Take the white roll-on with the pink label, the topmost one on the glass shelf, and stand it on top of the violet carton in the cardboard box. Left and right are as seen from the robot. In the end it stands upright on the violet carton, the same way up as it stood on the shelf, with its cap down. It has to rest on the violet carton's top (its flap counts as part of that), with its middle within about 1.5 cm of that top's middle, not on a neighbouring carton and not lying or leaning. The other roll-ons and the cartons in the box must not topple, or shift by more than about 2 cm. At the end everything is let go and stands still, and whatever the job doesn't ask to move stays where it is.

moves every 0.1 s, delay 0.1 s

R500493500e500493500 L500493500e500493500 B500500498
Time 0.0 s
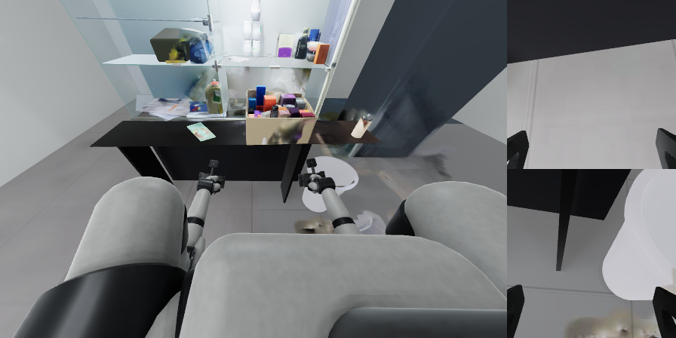C546 R584656387511566574598480503089e576603270 L447660386487568572598520499089e457603270

R499488499e500486500 L500488499e500486500
R499483499e500481500 L499482499e500481500
R499480499e500479500 L499479499e500479500
R499479500e500479500 L500480499e500479500
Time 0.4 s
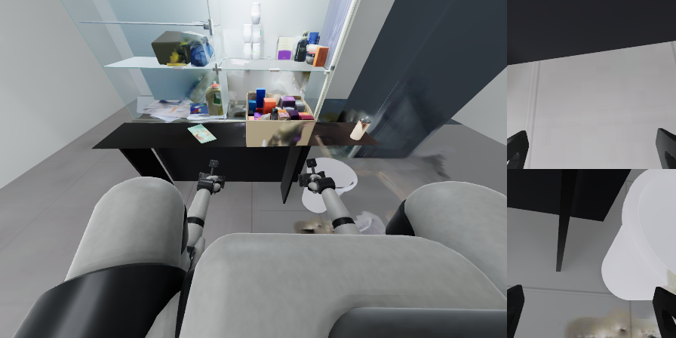C546 R584656387511566574598480503089e576603270 L447660386487568572598520499089e457604270

R499479500e500478500 L500479500e500478500
R499480500e500478500 L500479500e500478500
R499479500e500478500 L499479499e500478500
R500479499e500479500 L500479499e500479500
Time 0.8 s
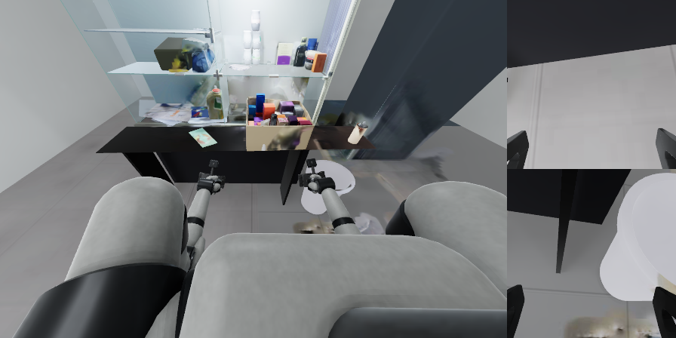C546 R584656387511566574598480503089e576604270 L447660386487568572598520499089e457604270

R499480499e500479500 L500480499e500479500
R499480500e500479500 L500479500e500479500
R499479500e500478500 L499479500e500478500
R500479500e500478500 L499479500e500478500
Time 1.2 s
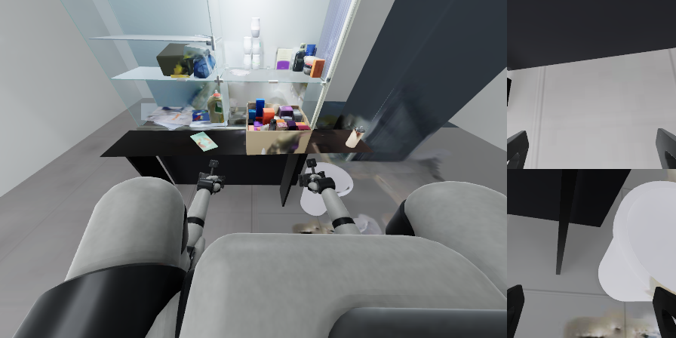C546 R584656387511566574598480503089e576603270 L447660386487568572598520499089e457604270

R499479500e500478500 L500479499e500478500
R499479499e500479500 L500479499e500479500
R500480499e500479500 L500480499e500479500
R500479500e500479500 L500479500e500478500
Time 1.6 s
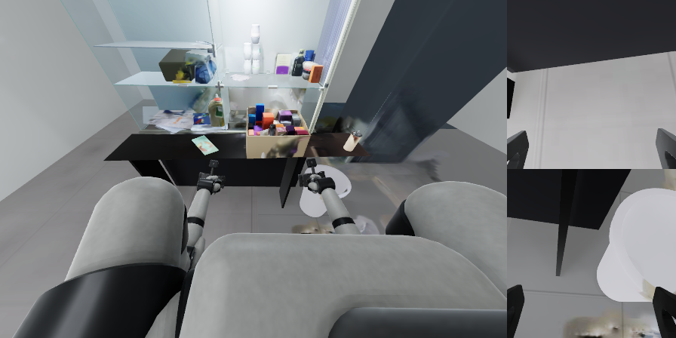C546 R584656387511566574598480503089e576603270 L447660386487568572598520499089e457604270

R499479500e500478500 L499479500e500478500
R499479500e500478500 L499480499e500478500
R500479500e500479500 L500479499e500479500
R500480499e500479500 L500479500e500479500
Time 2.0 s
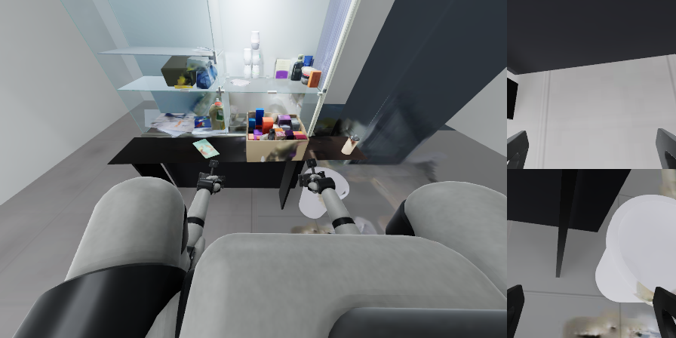C546 R584656387511566574598480503089e576603270 L447660386487568572598520499089e457604270

R499479499e500479500 L500480500e500479500
R499479500e500478500 L500479499e500478500
R500479500e500478500 L499479499e500478500
R500479500e500478500 L499480499e500478500
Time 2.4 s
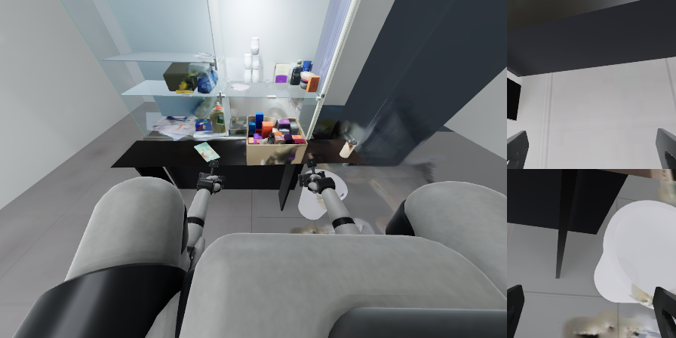C546 R584656387511566574598480503089e576604270 L447660386487568572598520499089e457604270

R500479500e500479500 L500480499e500479500
R500479500e500479500 L500479500e500479500
R499479500e500479500 L500479500e500478500
R499479500e500478500 L499479499e500478500
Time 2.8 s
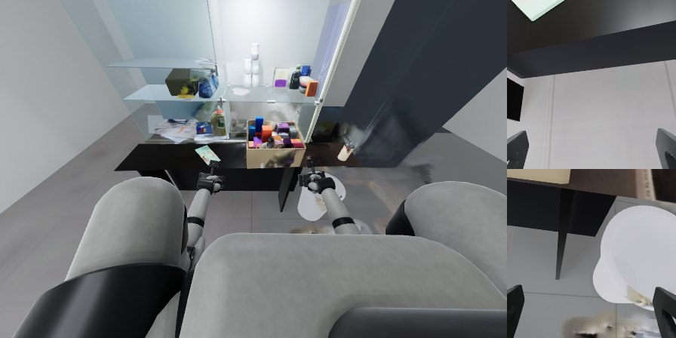C546 R584656387511566574598480503089e576603270 L447660386487568572598520499089e457604270

R499479500e500478500 L499480499e500478500
R500479499e500479500 L500480499e500478500
R500480499e500479499 L500479500e500479500
R499479500e500479500 L500479500e500479500
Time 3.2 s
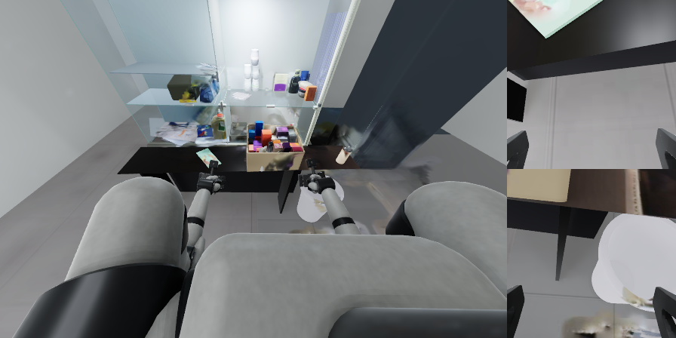C546 R584656387511566574598480503089e576603270 L447660386487568572598520499089e457604270

R499479500e500478500 L500480499e500478500
R500479500e500478500 L500480499e500478500
R500479500e500478500 L499479499e500478500
R500480499e500479500 L499479500e500479500
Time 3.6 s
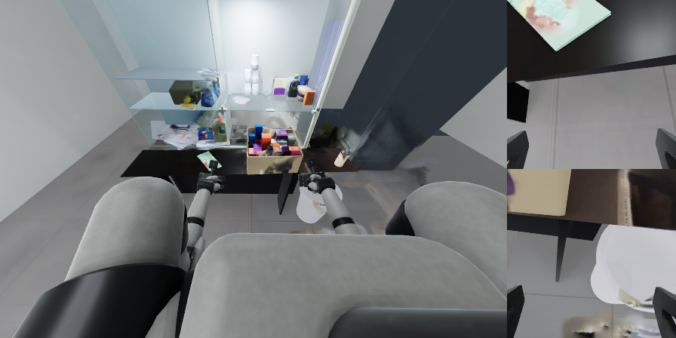C546 R584656387511566574598480503089e576604270 L447660386487568572598520499089e457604270

R500482499e500481500 L500481500e500481500
R499488500e500488500 L500489499e500488500
R499494500e500494500 L500495499e500494500
Re500498500 Le500498500
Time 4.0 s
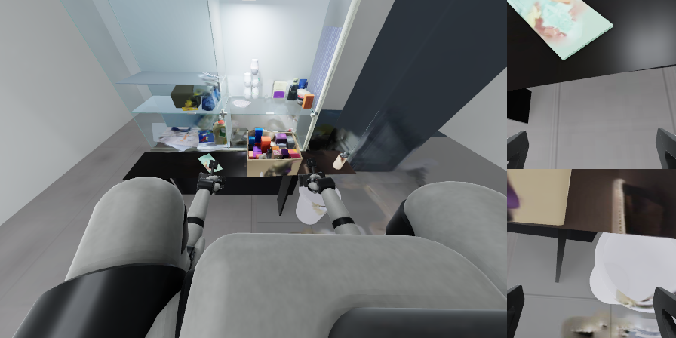C546 R584656387511566574598480503089e576604270 L447660386487568572598520499089e457604270

Re500499500 Le500499500
Re500499500 Le500499500
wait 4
R503503490499500500500 L496487500
R505507481498501501500 L493475499501500499500
R510514468496502502500 L489460499
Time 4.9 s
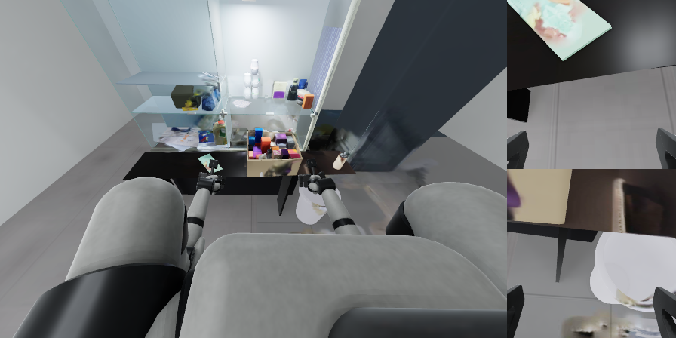C546 R584657384510567574598481504089e576604266 L447655386487568572598519499089e455604269

R514517462495503502500 L485454497501501499500
R516518456494503502500 L485449497502502498500
R515520452493503502500 L483448496502501497500
R515521450493504503500 L484446496502501497500
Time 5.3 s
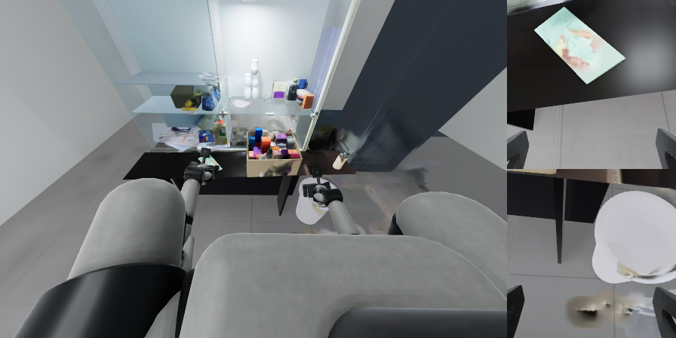C546 R589663368511572569599484500089e578607255 L440634385490566575599516499089e450602268

R514521450492504503500e497504465 L486445497502501498500
R513521450491504503500 L486444498502502498500
R513519452492504503500 L485441500503502497500
R515519451492504504500 L484440499504501497500
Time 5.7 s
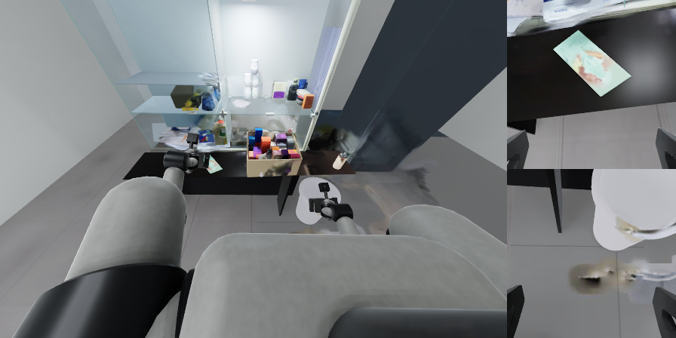C546 R595671349512579560599488496089e577608242 L434613384494564576599512498089e444598269

R514519451491504504500 L486441499504502497500
R513519451491504504500 L487442499503502497500
R512519452492504504500 L485441499503501498500
R514519451492504503500 L487439499504502497500
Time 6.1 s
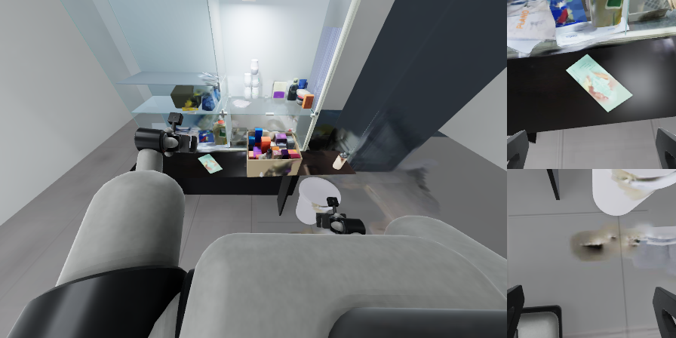C546 R601679330511586550599493491089e577608231 L428590383498561579600508497089e438592274

R513519450492503504500 L487440499503502497500
R513518451492503504500 L486440499503501498500
R513517452492504503500 L486439499503501498500
R512518453493504503500 L484440498503501497500
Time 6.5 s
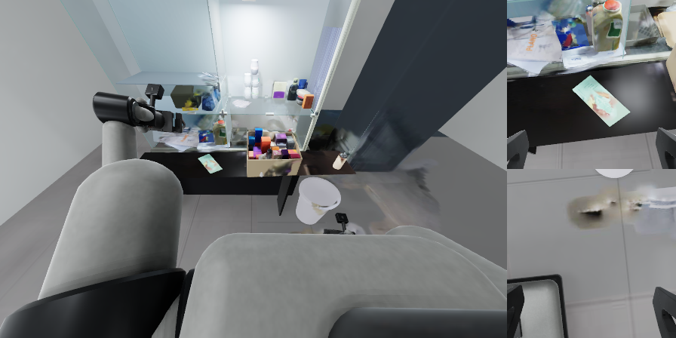C546 R606687311509591540599497486089e577605221 L422566382502558582600504495089e431581280

R512518452493503503500 L484440498503501498500
R512517456494502503500 L485445498502501499500
R511515461495502502500 L484449497502500500500
R509511470497502501500 L486459497
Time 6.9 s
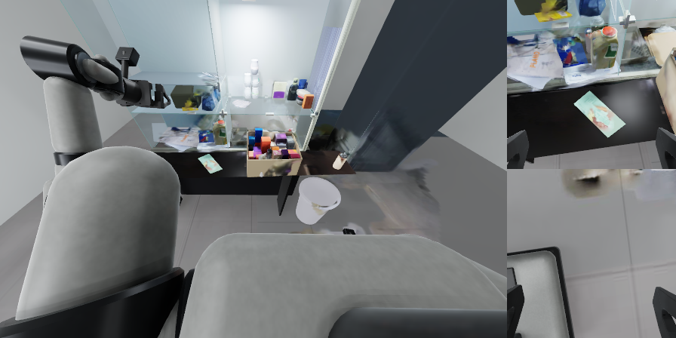C546 R610693294506594532598499483089e576603215 L417545382506555583600500492089e424567284

R508508476 L489467498501499500500
R505504487 L493483499
R503501495 L497494499
hold
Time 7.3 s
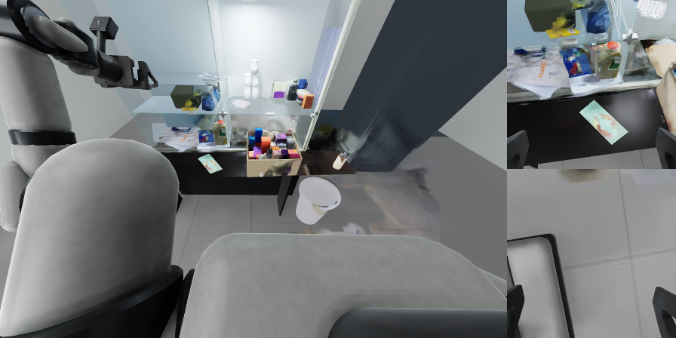C546 R611696287506595530598499482089e576602211 L415536381506553585600500493089e421559284

L499502499
hold
L499502499
hold
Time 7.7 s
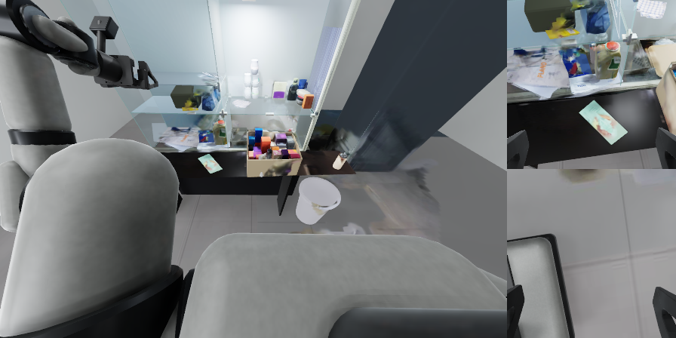C546 R611696287506595531598500482089e576602211 L415536381506553584600500493089e421559284

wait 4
B505499496
B510499492
B515498489
B518497488
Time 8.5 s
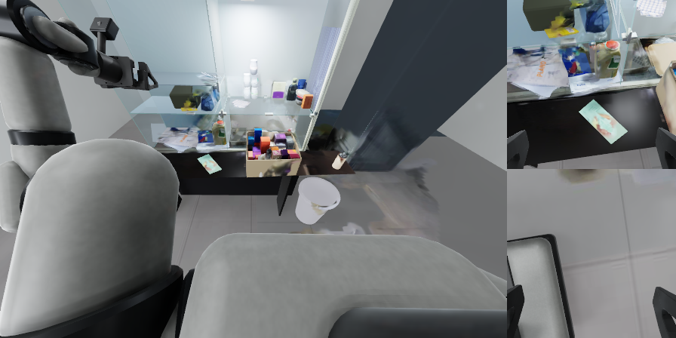C546 R612696287506595531598500482089e576602212 L414537381505554584600500493089e421559284

B519496487
B519496487
B519496487
B519496487
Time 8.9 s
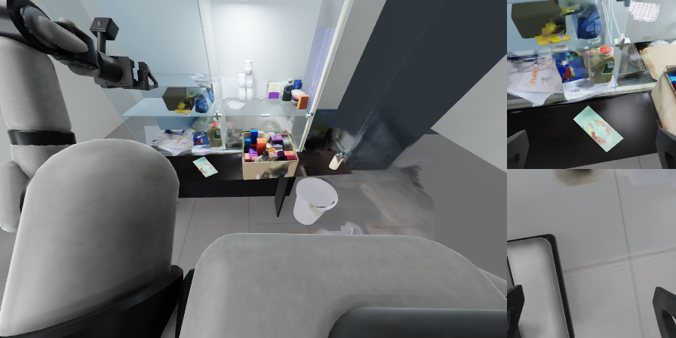C546 R612696287506595531598500482089e576602211 L414537381505554584600500493089e421559284

B519496488
B519496488
B519496487
B519496487
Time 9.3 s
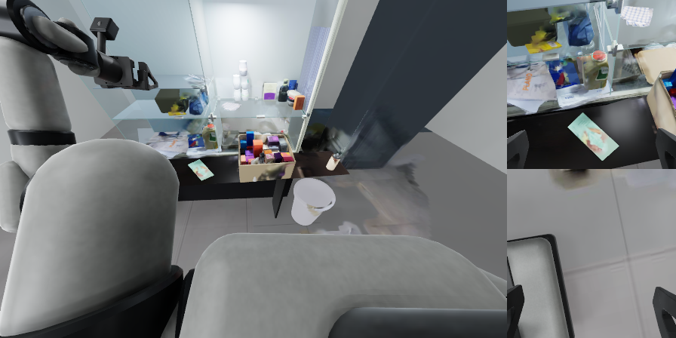C546 R612696287506595531598500482089e576602211 L414537381505554584600500493089e421559284

B519496487
B519496487
B519496487
B519496487
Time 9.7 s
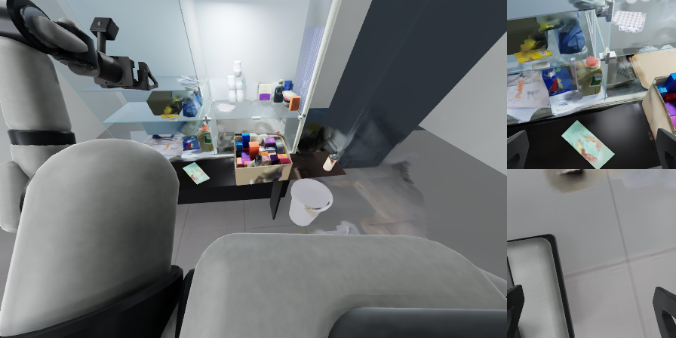C546 R612696287506595531598500482089e576602211 L414537381505554584600500493089e421559284

B518496487
B518496487
B518496487
B519496487
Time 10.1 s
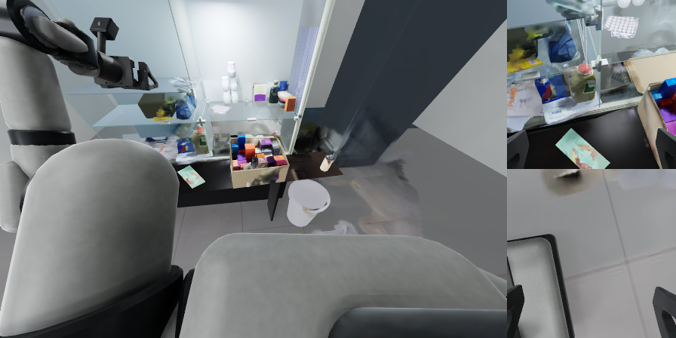C546 R612696287506595531598500482089e576602212 L414537381505554584600500493089e421559284

B519496488
B519496487
B519496487
B519496487
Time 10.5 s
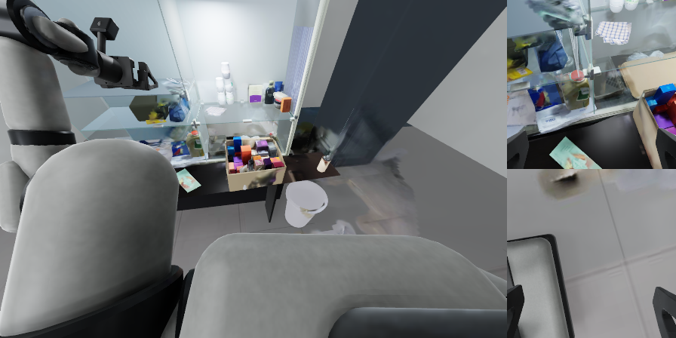C546 R612696287506595531598500482089e576602211 L414537381505554584600500493089e421559284

B519496487
B519496488
B519496487
B519496487
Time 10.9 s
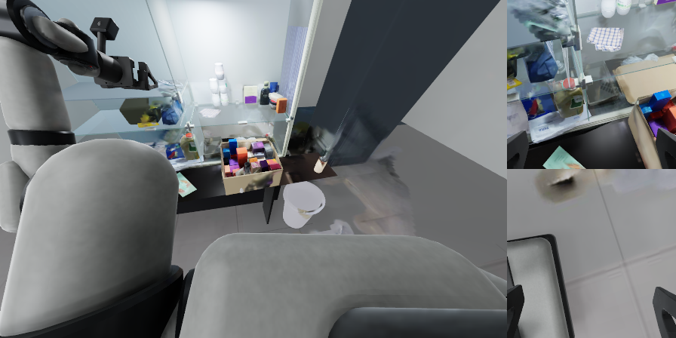C546 R612696287506595531598500482089e576602211 L414537381505554584600500493089e421559284

B519496487
B519496487
B519496487
B519496487
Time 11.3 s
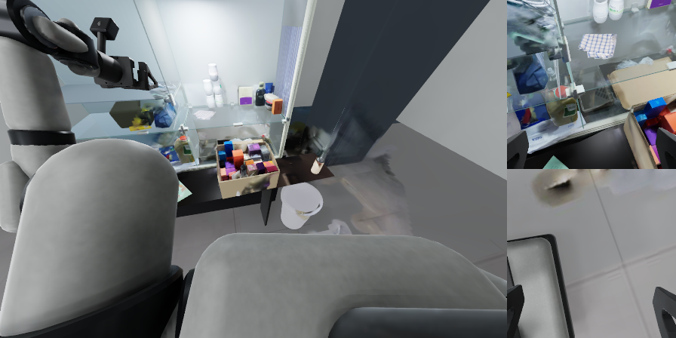C546 R612696287506595531598500482089e576602211 L414537381505554584600500493089e421559284

B519496487
B519496487
B519496487
B519496487
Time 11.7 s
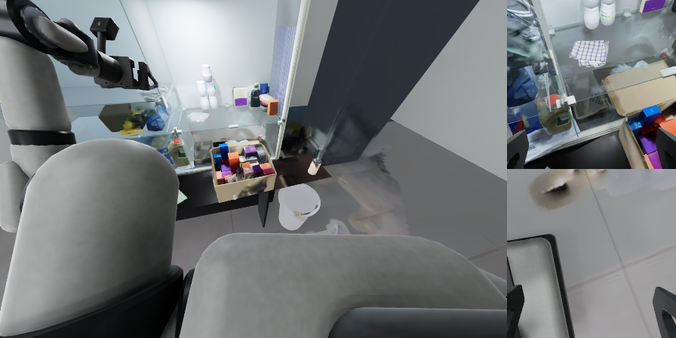C546 R612696287506595531598500482089e576602211 L414537381505554584600500493089e421559284

B519496487
B519496487
B519496487
B519496487
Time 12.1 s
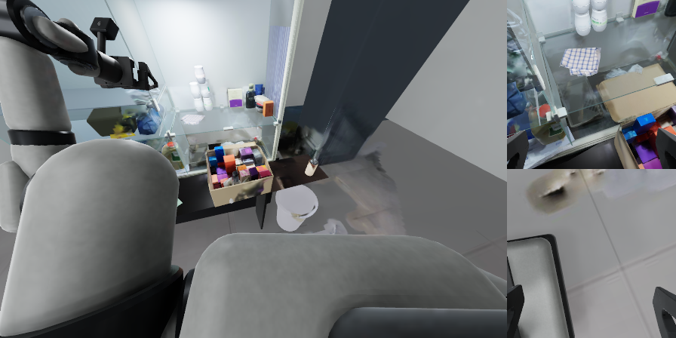C546 R612696287506595531598500482089e576602211 L414537381505554584600500493089e421559284

B519496488
B519496488
B519496487
B519496487
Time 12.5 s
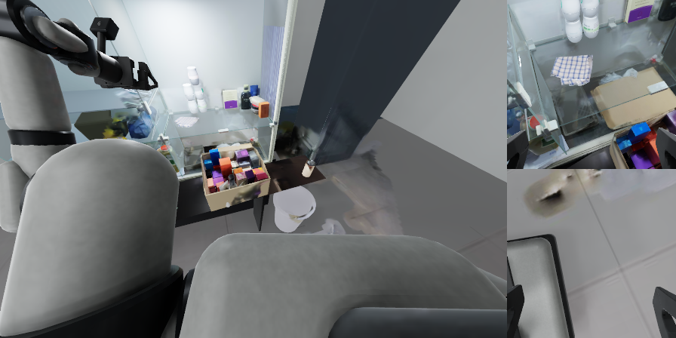C546 R612696287506595531598500482089e576602211 L414537381505554584600500493089e421559284

B519496487
B519496487
B519497487
B519497487
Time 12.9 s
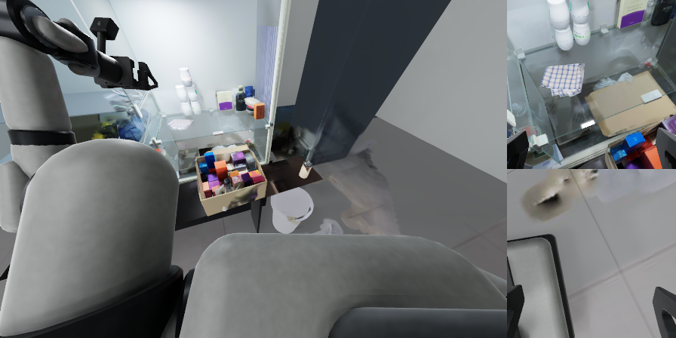C546 R612696287506595531598500482089e576602211 L414537381505554584600500493089e421559284

B519497487
B519496487
B519496487
B519496487
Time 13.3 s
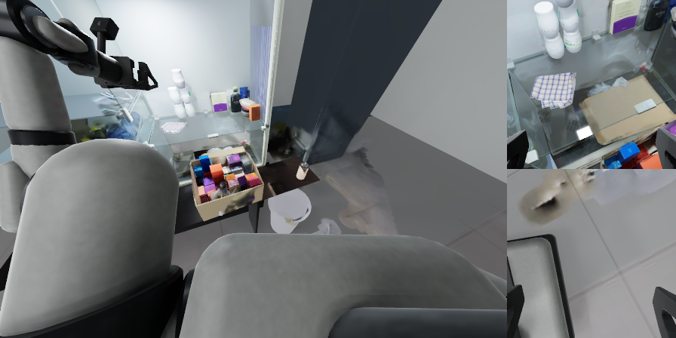C546 R612696287506595531598500482089e576602211 L414537381505554584600500493089e421559284

B519496487
B519496487
B519496488
B519499492
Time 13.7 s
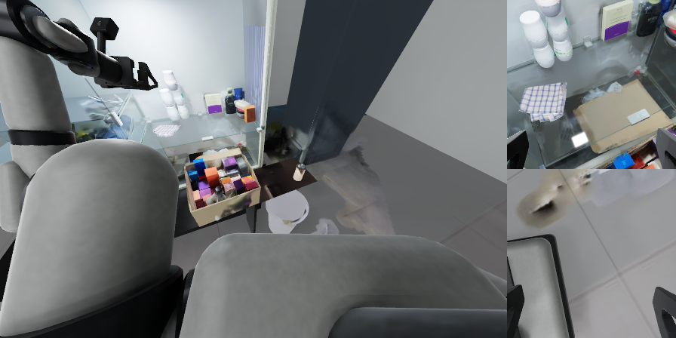C546 R612696287506595531598500482089e576602212 L414537381505554584600500493089e420559284

B518502495
B518504498
B518506499
B518506500
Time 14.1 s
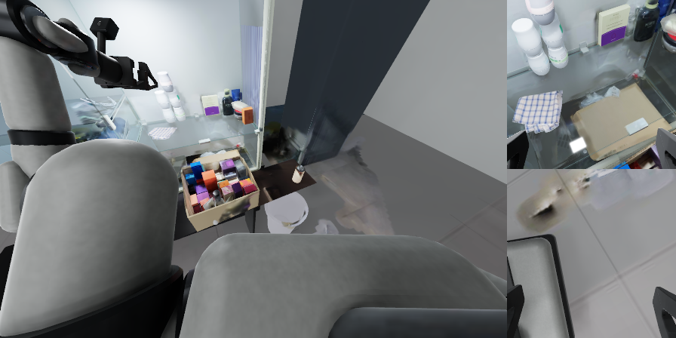C546 R612696287506595531598500482089e576602211 L414537381505554584600500493089e421559284

B518506500
B518506500
B517506500
B517506500
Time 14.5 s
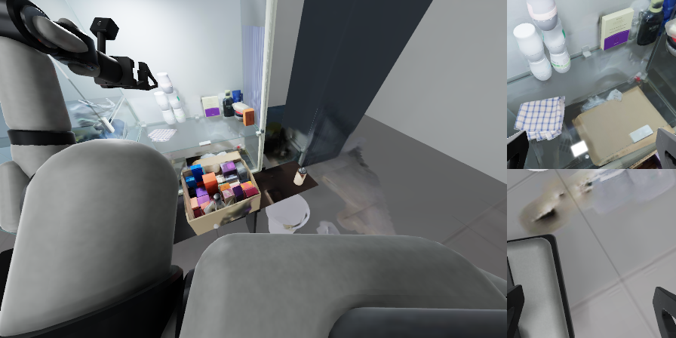C546 R612696287506595531598500482089e576602211 L414537381505554584600500493089e421559284

B517506500
B517506500
B518506500
B518506500
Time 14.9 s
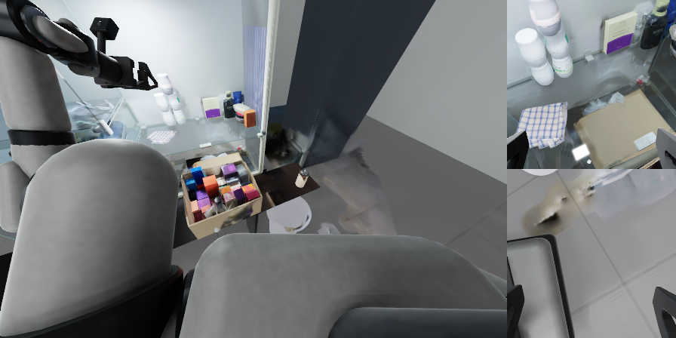C546 R612696287506595531598500482089e576602212 L414537381505554584600500493089e421559284

B518506500
B518506500
B517506500
B517506500
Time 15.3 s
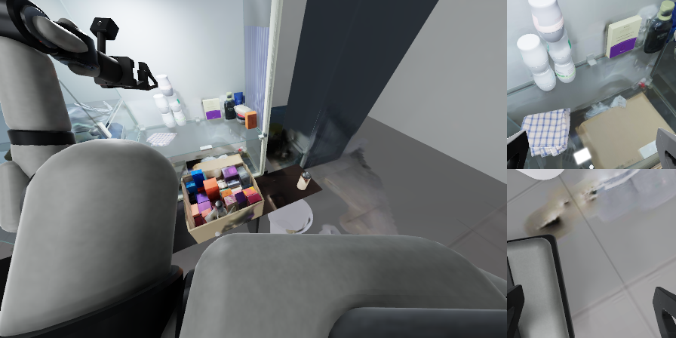C546 R612696287506595531598500482089e576602211 L414537381505554584600500493089e421559284

B517506500
B518507500
B518507499
B518507500
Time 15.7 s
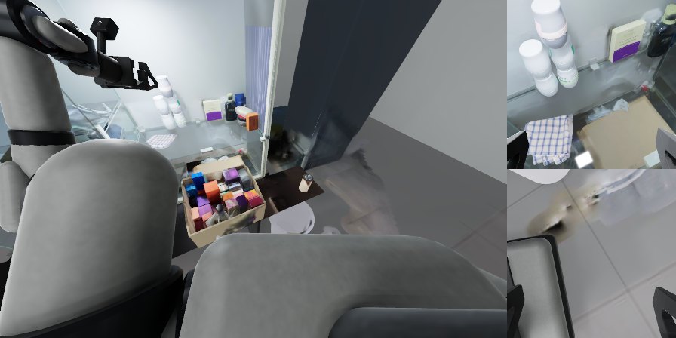C546 R612696287506595531598500482089e576602211 L414537381505554584600500493089e421559284

B518507500
B517506500
B517506500
B517506500
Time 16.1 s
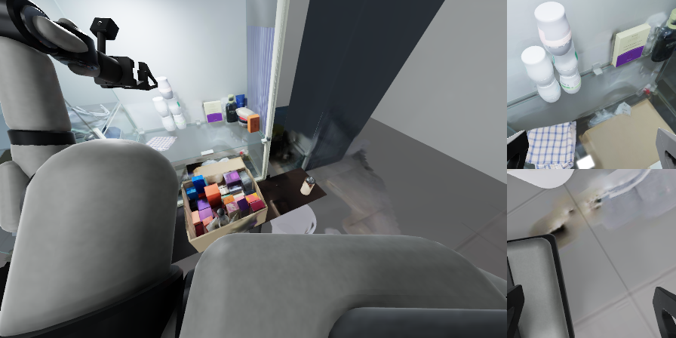C546 R612696287506595531598500482089e576602211 L414537381505554584600500493089e421559284

B517506500
B518507500
B518507500
B518507500
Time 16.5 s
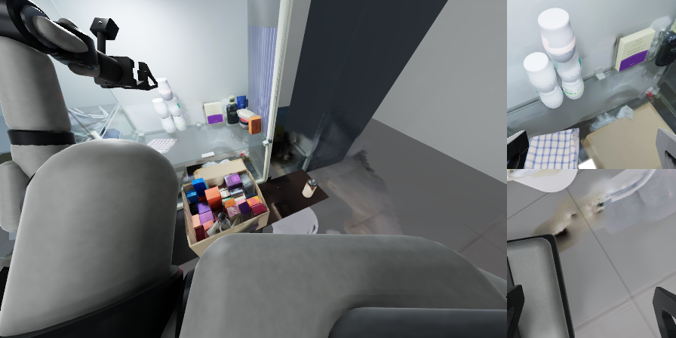C546 R612696287506595531598500482089e576602211 L414537381505554584600500493089e421559284

B518507500
B517506500
B517506500
B517506500
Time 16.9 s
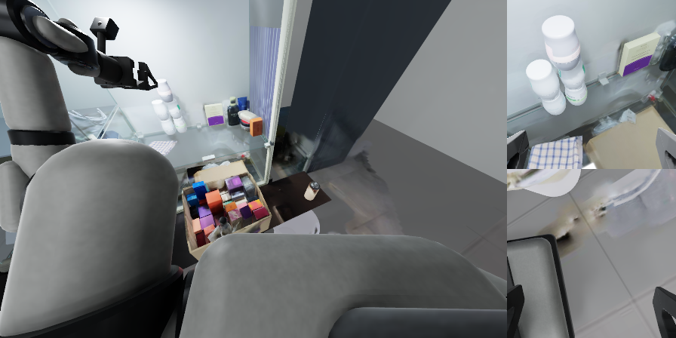C546 R612696287506595531598500482089e576602211 L414537381505554584600500493089e421559284

B517506500
B518507500
B518507500
B518507500
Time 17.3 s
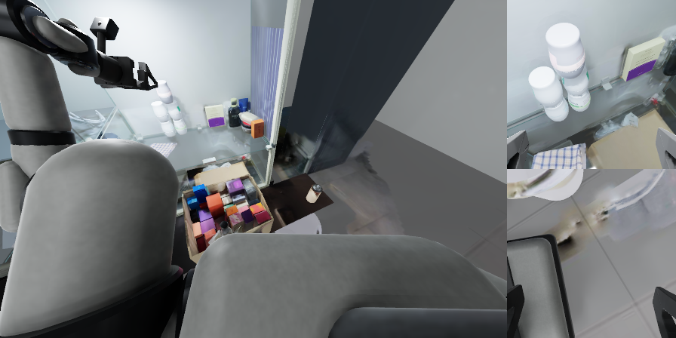C546 R612696287506595531598500482089e576602211 L414537381505554584600500493089e421559284

B518507500
B517506500
B517506500
B517506500
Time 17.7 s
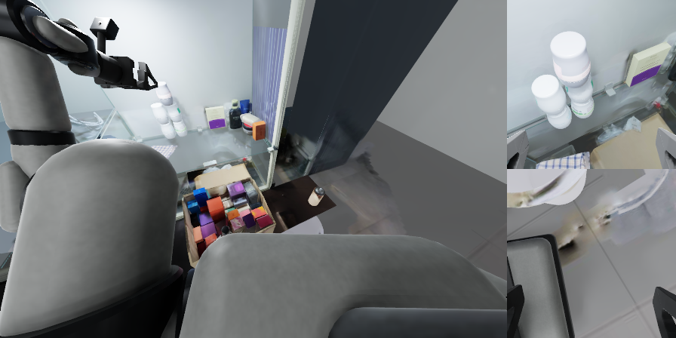C546 R612696287506595531598500482089e576602211 L414537381505554584600500493089e421559284

B517506500
B518507500
B513505500
B509503500
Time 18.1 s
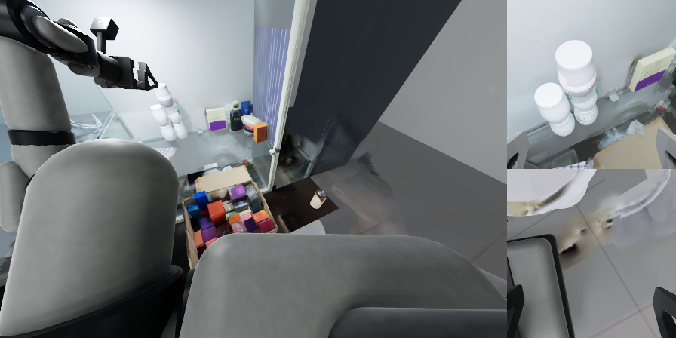C546 R612696287506595531598500482089e576602211 L414537381505554584600500493089e421559283

hold
hold
hold
hold
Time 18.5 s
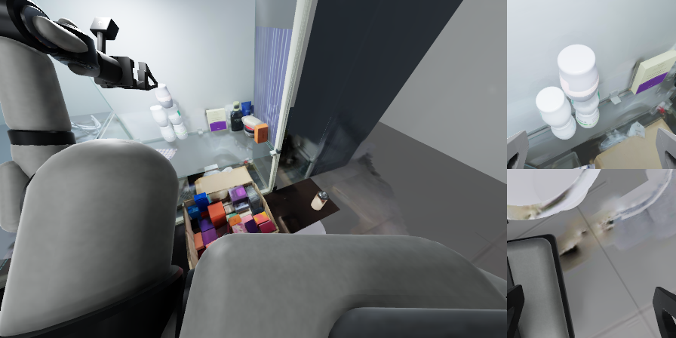C546 R612696287506595531598500482089e576602211 L414537381505554584600500493089e421558284

hold
L499503507498500500500
L498507514497500500500
L496509520496500500495
L494506522495500501495
L494507526493500501494e497462507
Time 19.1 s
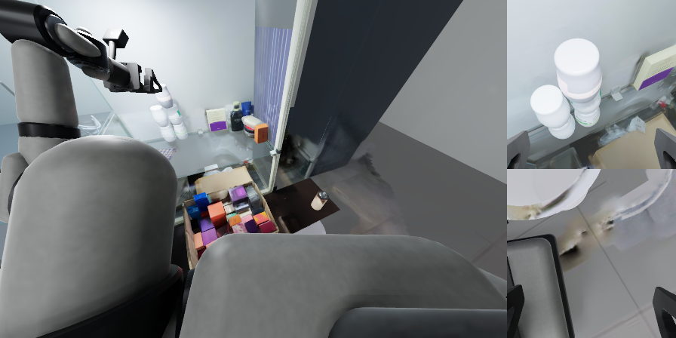C546 R612696287506595531598500482089e576602211 L413543388506561579600499494084e421552287

L495507529492500500500e500454510
L493502527493499501495
L495496526496500501500
L500493524499500500500
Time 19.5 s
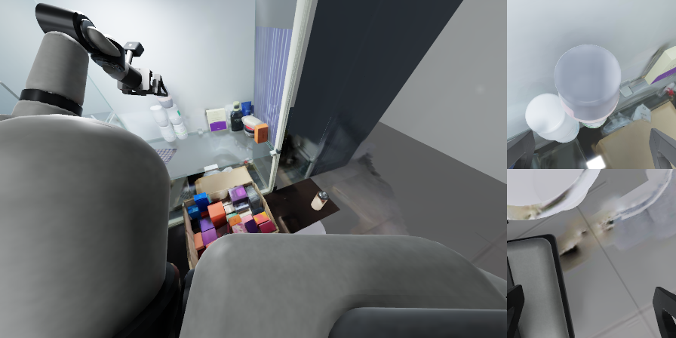C546 R612696287506595531598500482089e576602211 L410549399504570571600500494078e423539291

L504495522500501500500
L506497518500502500495
L505498514500501500495
L504494509
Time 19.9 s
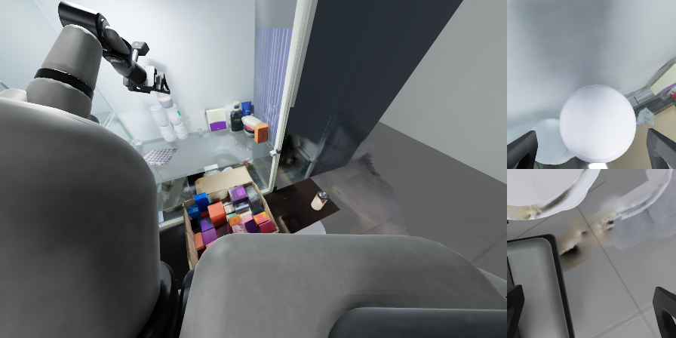C546 R612696287506595531598500482089e576602211 L410550406504571570600500495074e428531296

L504495504
L503497502
L502498501
L501498501
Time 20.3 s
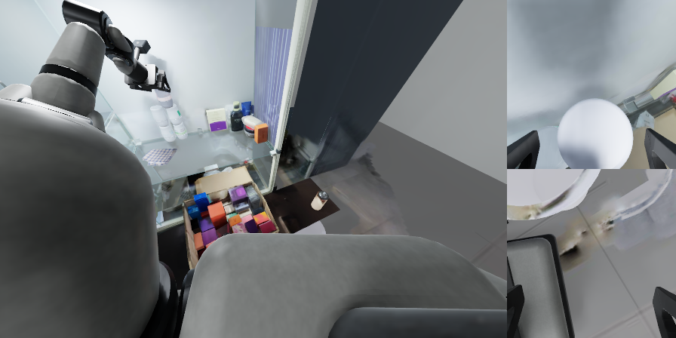C546 R612696287506595531598500482089e576602211 L411549407504571570600500494074e429530297

L502498501
L502498501
L502498501
L502498501
L501498501
hold
L501498501
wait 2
L502498503
L502497506501501500500
L503497505501501500495
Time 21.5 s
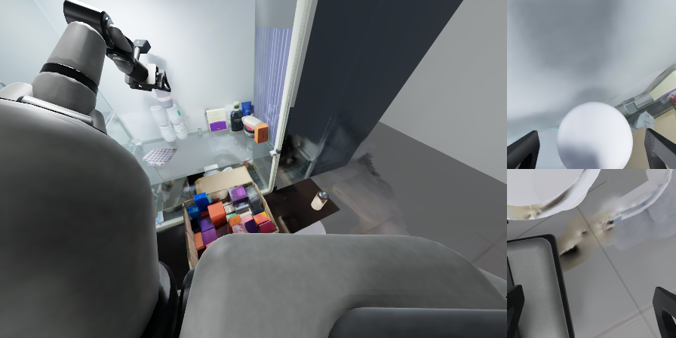C546 R612696287506595531598500482089e576602211 L411549408505571571600500494074e430530297

L501498502501500500495
L500499500500500500490
L499499500500500500490
L499498500500500500490
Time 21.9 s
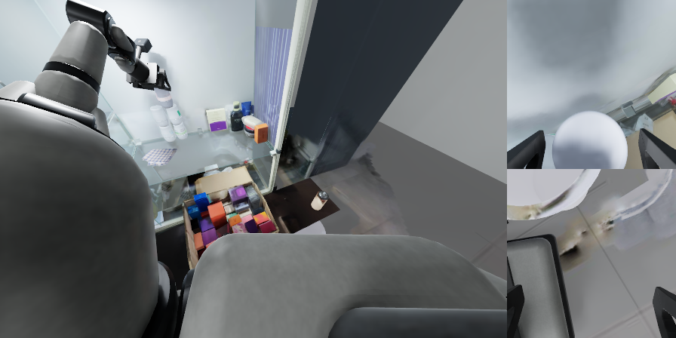C546 R612696287506595531598500482089e576602211 L412548409505570571600500493060e430529298

L500499500500500500490
L500499500500500500490
L500499500500500500490
L501499500500500500490
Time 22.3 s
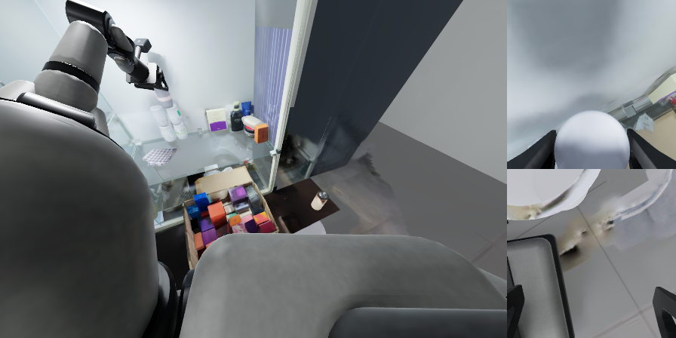C546 R612696287506595531598500482089e576602211 L412549409505570571600500493045e430529298

L501499500500500500490
L500499500500500500495
L500499500500500500495
L501492498500500500495
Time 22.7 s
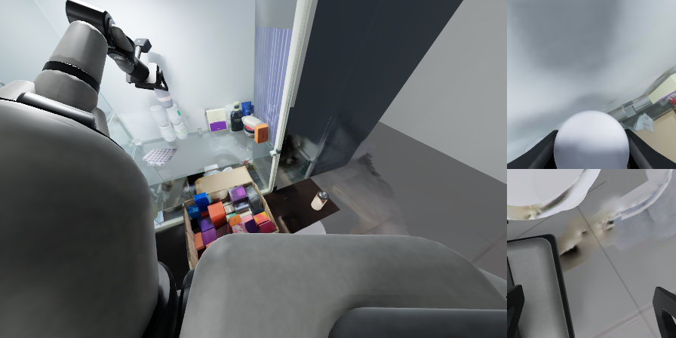C546 R612696287506595531598500482089e576602211 L412549409505570571600500493045e430529298

L502484497500500500505
L507484485
L511486475
L512502463
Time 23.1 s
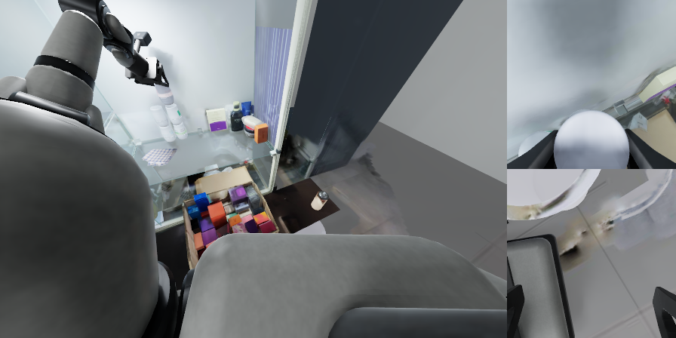C546 R612696287506595531598500482089e576602211 L418542404507569572600499491045e427533295

L511517455
L517528452498503501500e480548474
L521532453498508500500e481540467
L517531453498510501500
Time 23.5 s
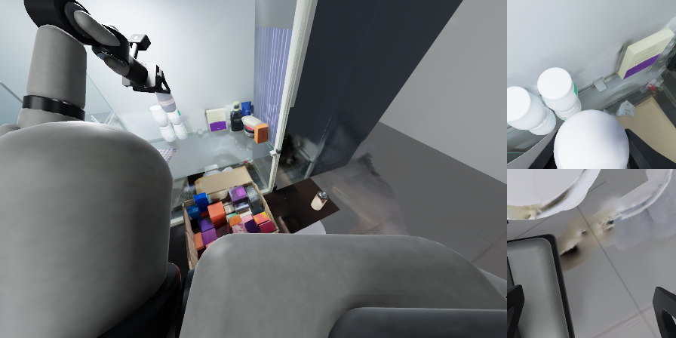C546 R612696287506595531598500482089e576602211 L426549386512569572599498485045e420549285

L514530453498511502500
L521530454498514501500
L521531454497515501500
L521533454497515501500e486506446
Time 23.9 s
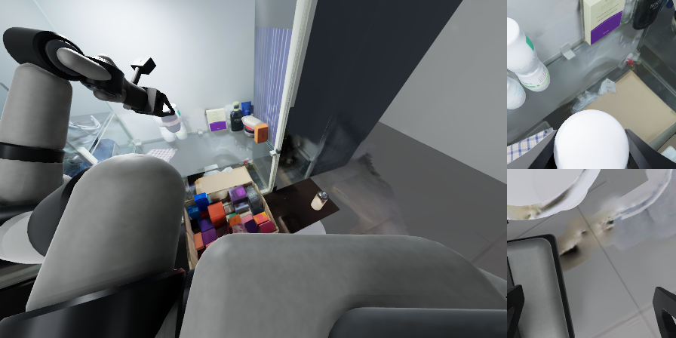C546 R612696287506595531598500482089e576602211 L432557367524568569595499468045e414559268

L522533454498516502500e492507446
L520538454497517502500
L517541453496517501500
L510543453496516500500
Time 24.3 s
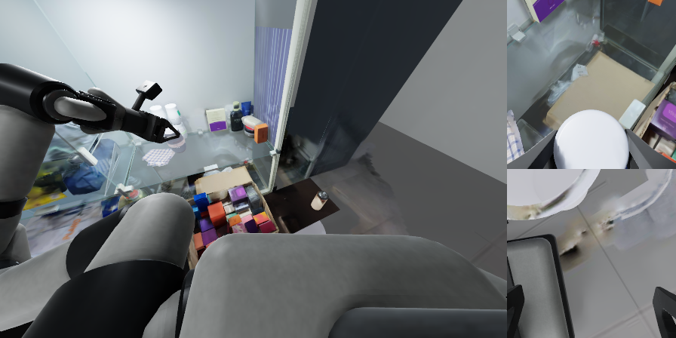C546 R612696287506595531598500482089e576602211 L440568349538569562584501446045e413565247

L507543454497517500500
L499544456498516500500
L494545457497515500500
L487543460498513500500
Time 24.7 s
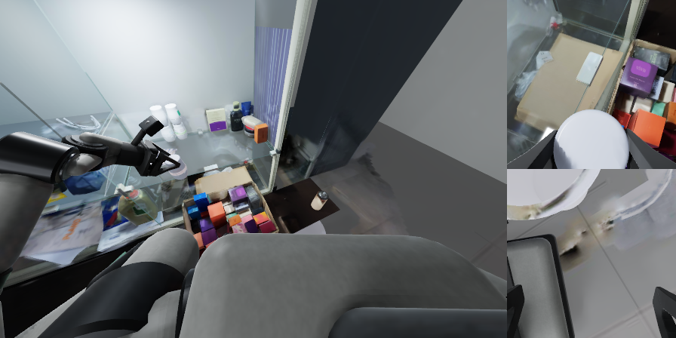C546 R612696287506595531598500482089e576602211 L441584332552570549568501427045e419573227

L482541463499512499500
L478536469499509499500e523517475
L479532474499508499500
L483521482500506500500
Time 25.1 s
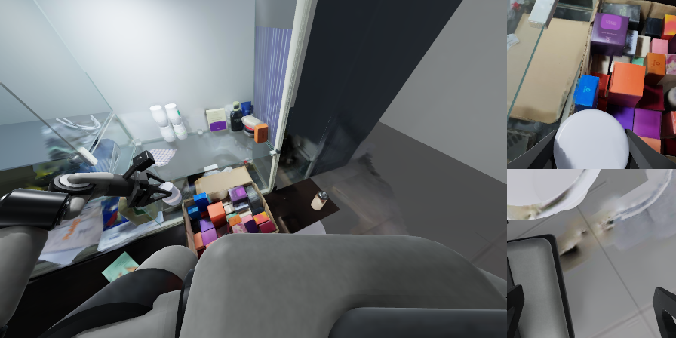C546 R612696287506595531598500482089e576602211 L433600319560570539555500417045e427578215

L485516486500504501500
L494508493e508509499
L498502497e505506500
L500496501
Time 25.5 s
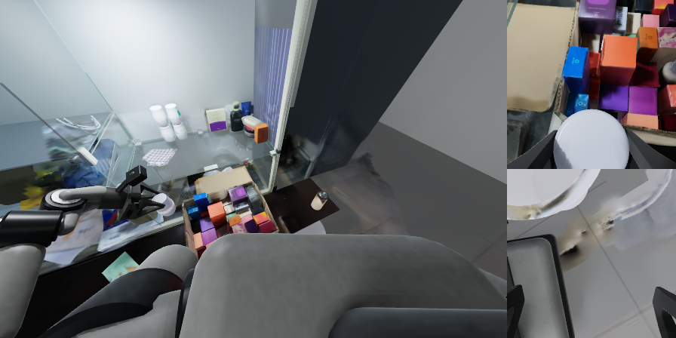C546 R612696287506595531598500482089e576602211 L429604315561570537553500415045e430581213

L501497501
L501497501
L501497501
L501498501
L501498501
L501498501
L501498501
L501498501
L500498501
L500498501
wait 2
L511503501
L521508501500502500500
L531515501500504500500
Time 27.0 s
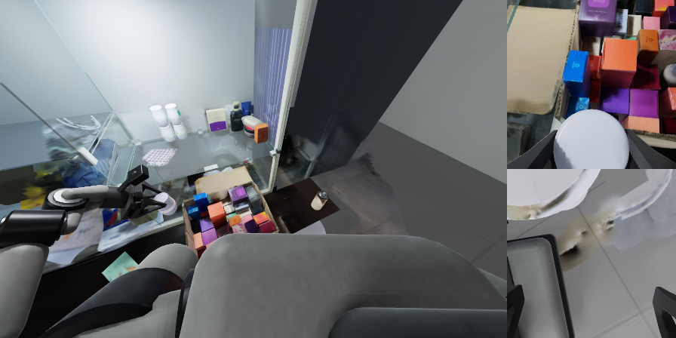C546 R612696287506595531598500482089e576602211 L433604316561571537550502414045e431582212

L535519500499504499500e510510497
L539526501499505499500e510511498
L538529504500505499500
L526535504
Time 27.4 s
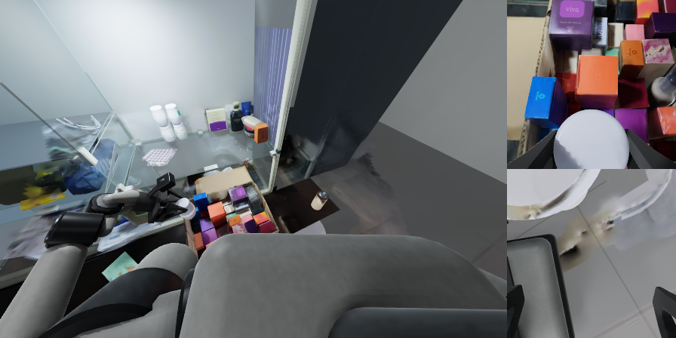C546 R612696287506595531598500482089e576602211 L448615317564570531545499411045e433585212

L516539503
L506537502e507509501
L502532501e510512502
L501520503
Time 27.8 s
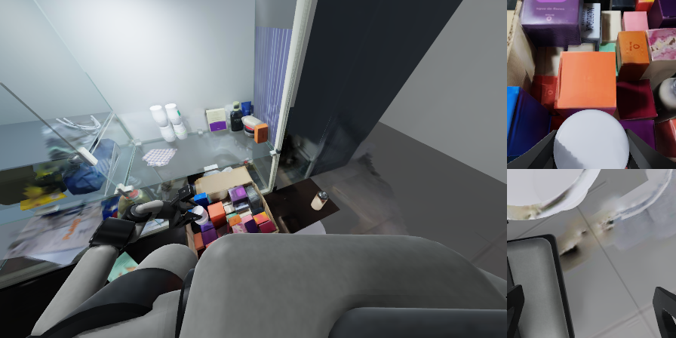C546 R612696287506595531598500482089e576602211 L454631317565570530543498410045e434587212

L499515502
L499507502
L500503501e506504500
Le506504500
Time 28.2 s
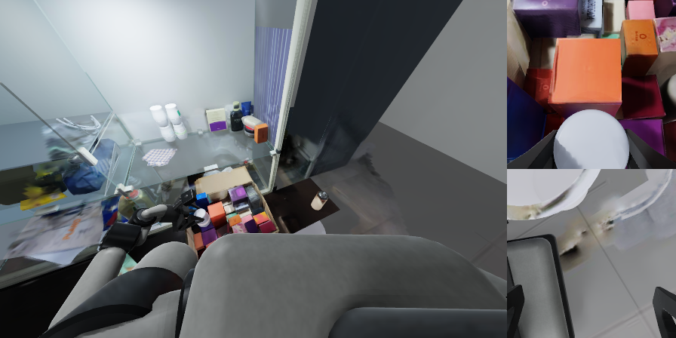C546 R612696287506595531598500482089e576602211 L453635318564571531544500410045e435589213

hold
hold
hold
L502502499
L502503499
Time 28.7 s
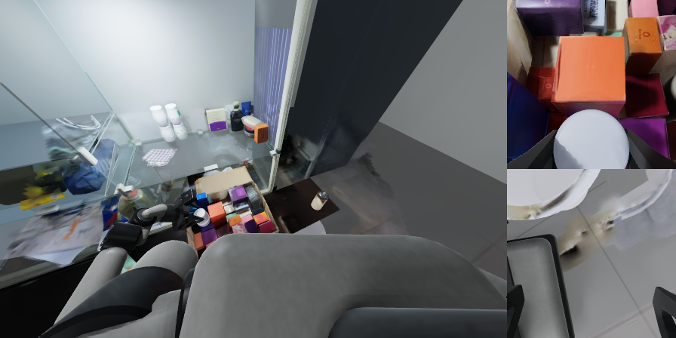C546 R612696287506595531598500482089e576602211 L453635318564570531543500410045e436590213

L501505499
L501506499e512508498
L500507499e514510499
L500504500
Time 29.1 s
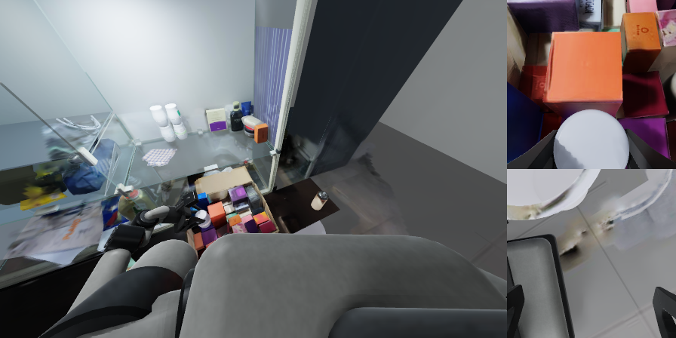C546 R612696287506595531598500482089e576602211 L454637317564570531543499410045e438591213

L499504501
L500505501
L500506501e509506501
L498506501e510507501
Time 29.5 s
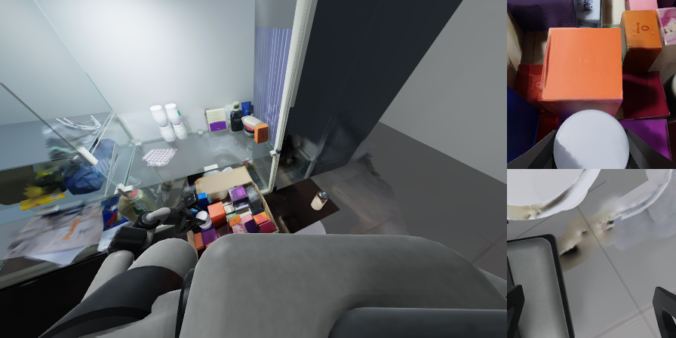C546 R612696287506595531598500482089e576602211 L455639318565570530542500409045e440593213

L500500500500500500500
L500500500
hold
L499502499
hold
L499501499500499500518
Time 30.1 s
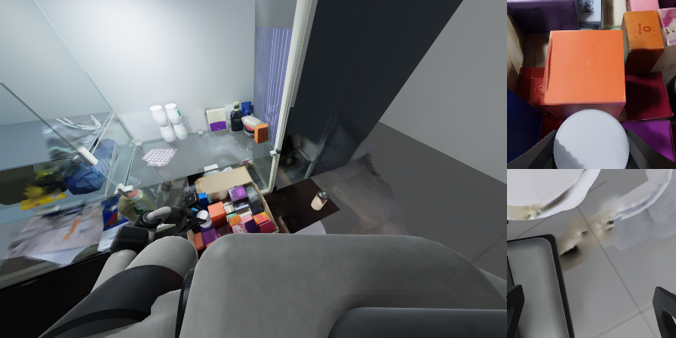C546 R612696287506595531598500482089e576602211 L455639318565570530542501409045e442595214

L500501499500500500518
L500500500500500500512
hold
hold
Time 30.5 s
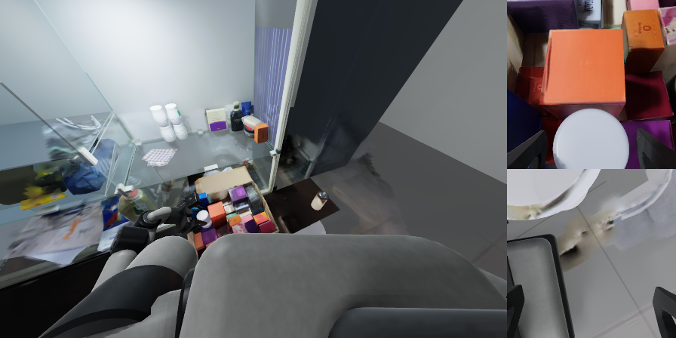C546 R612696287506595531598500482089e576602211 L455639318565570530542501409062e442594214

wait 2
L498492499
L497484499
L493474497
L492469495
L485464492499497499500
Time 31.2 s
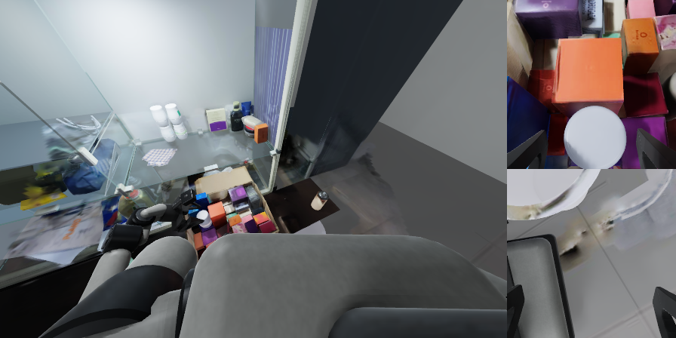C546 R612696287506595531598500482089e576602211 L451630318564570531542502409062e442594213

L481462489499495499500
L480466489499495500500
L484471490499496499500e497491494
L488476493500497499500e493489494
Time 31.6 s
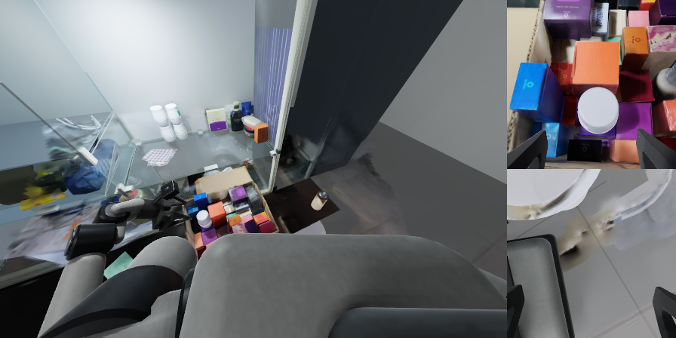C546 R612696287506595531598500482089e576602211 L443616314562570535548501412062e443593212

L491483494
L495492496
L498497497
L501498499
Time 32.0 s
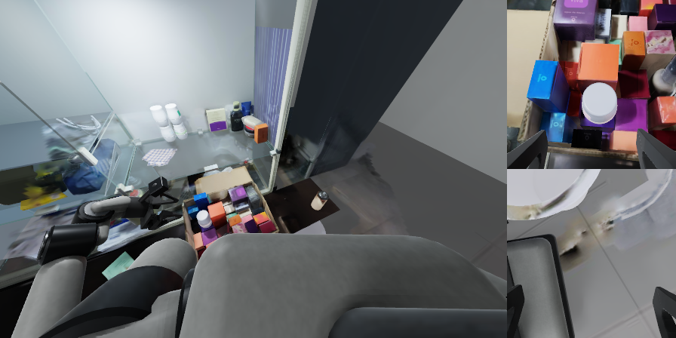C546 R612696287506595531598500482089e576602211 L441612313561570536549501413062e442592211

L501498499
L501498499
L501498499
L501498499
L501498499
L501498499
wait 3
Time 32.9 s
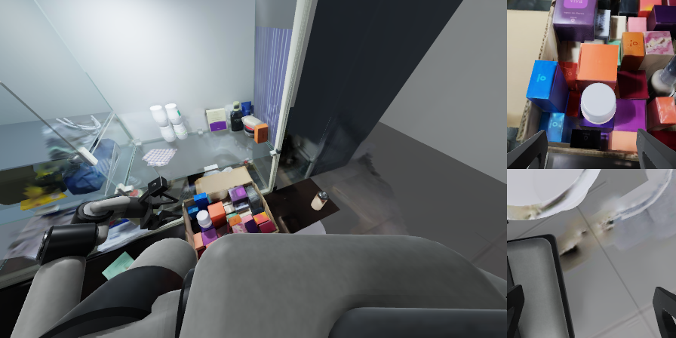C546 R612696287506595531598500482089e576602211 L441612312562570535549501413062e442592211

hold
hold
hold
hold
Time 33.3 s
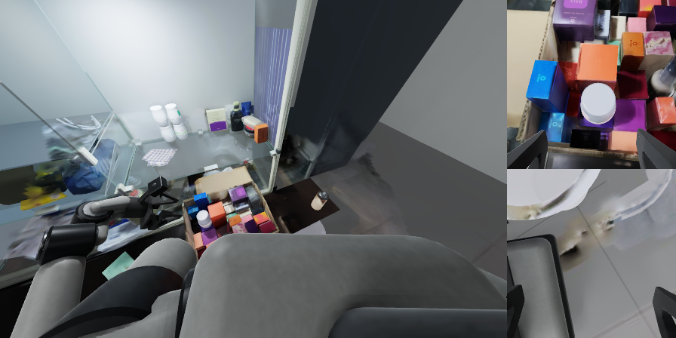C546 R612696287506595531598500482089e576602211 L441612312562570535549501413062e442592211

hold
hold
hold
hold
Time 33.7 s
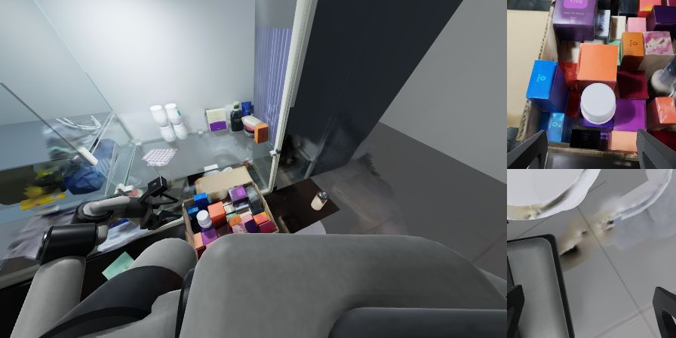C546 R612696287506595531598500482089e576602211 L441612312562570535549501413062e442592211

hold
hold
hold
hold
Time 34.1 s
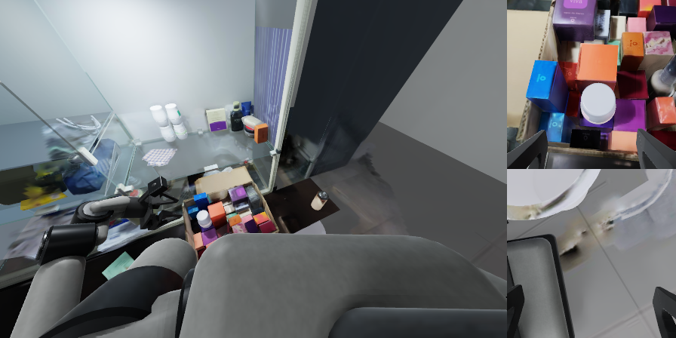C546 R612696287506595531598500482089e576602211 L441612312562570535549501413062e442592211

done
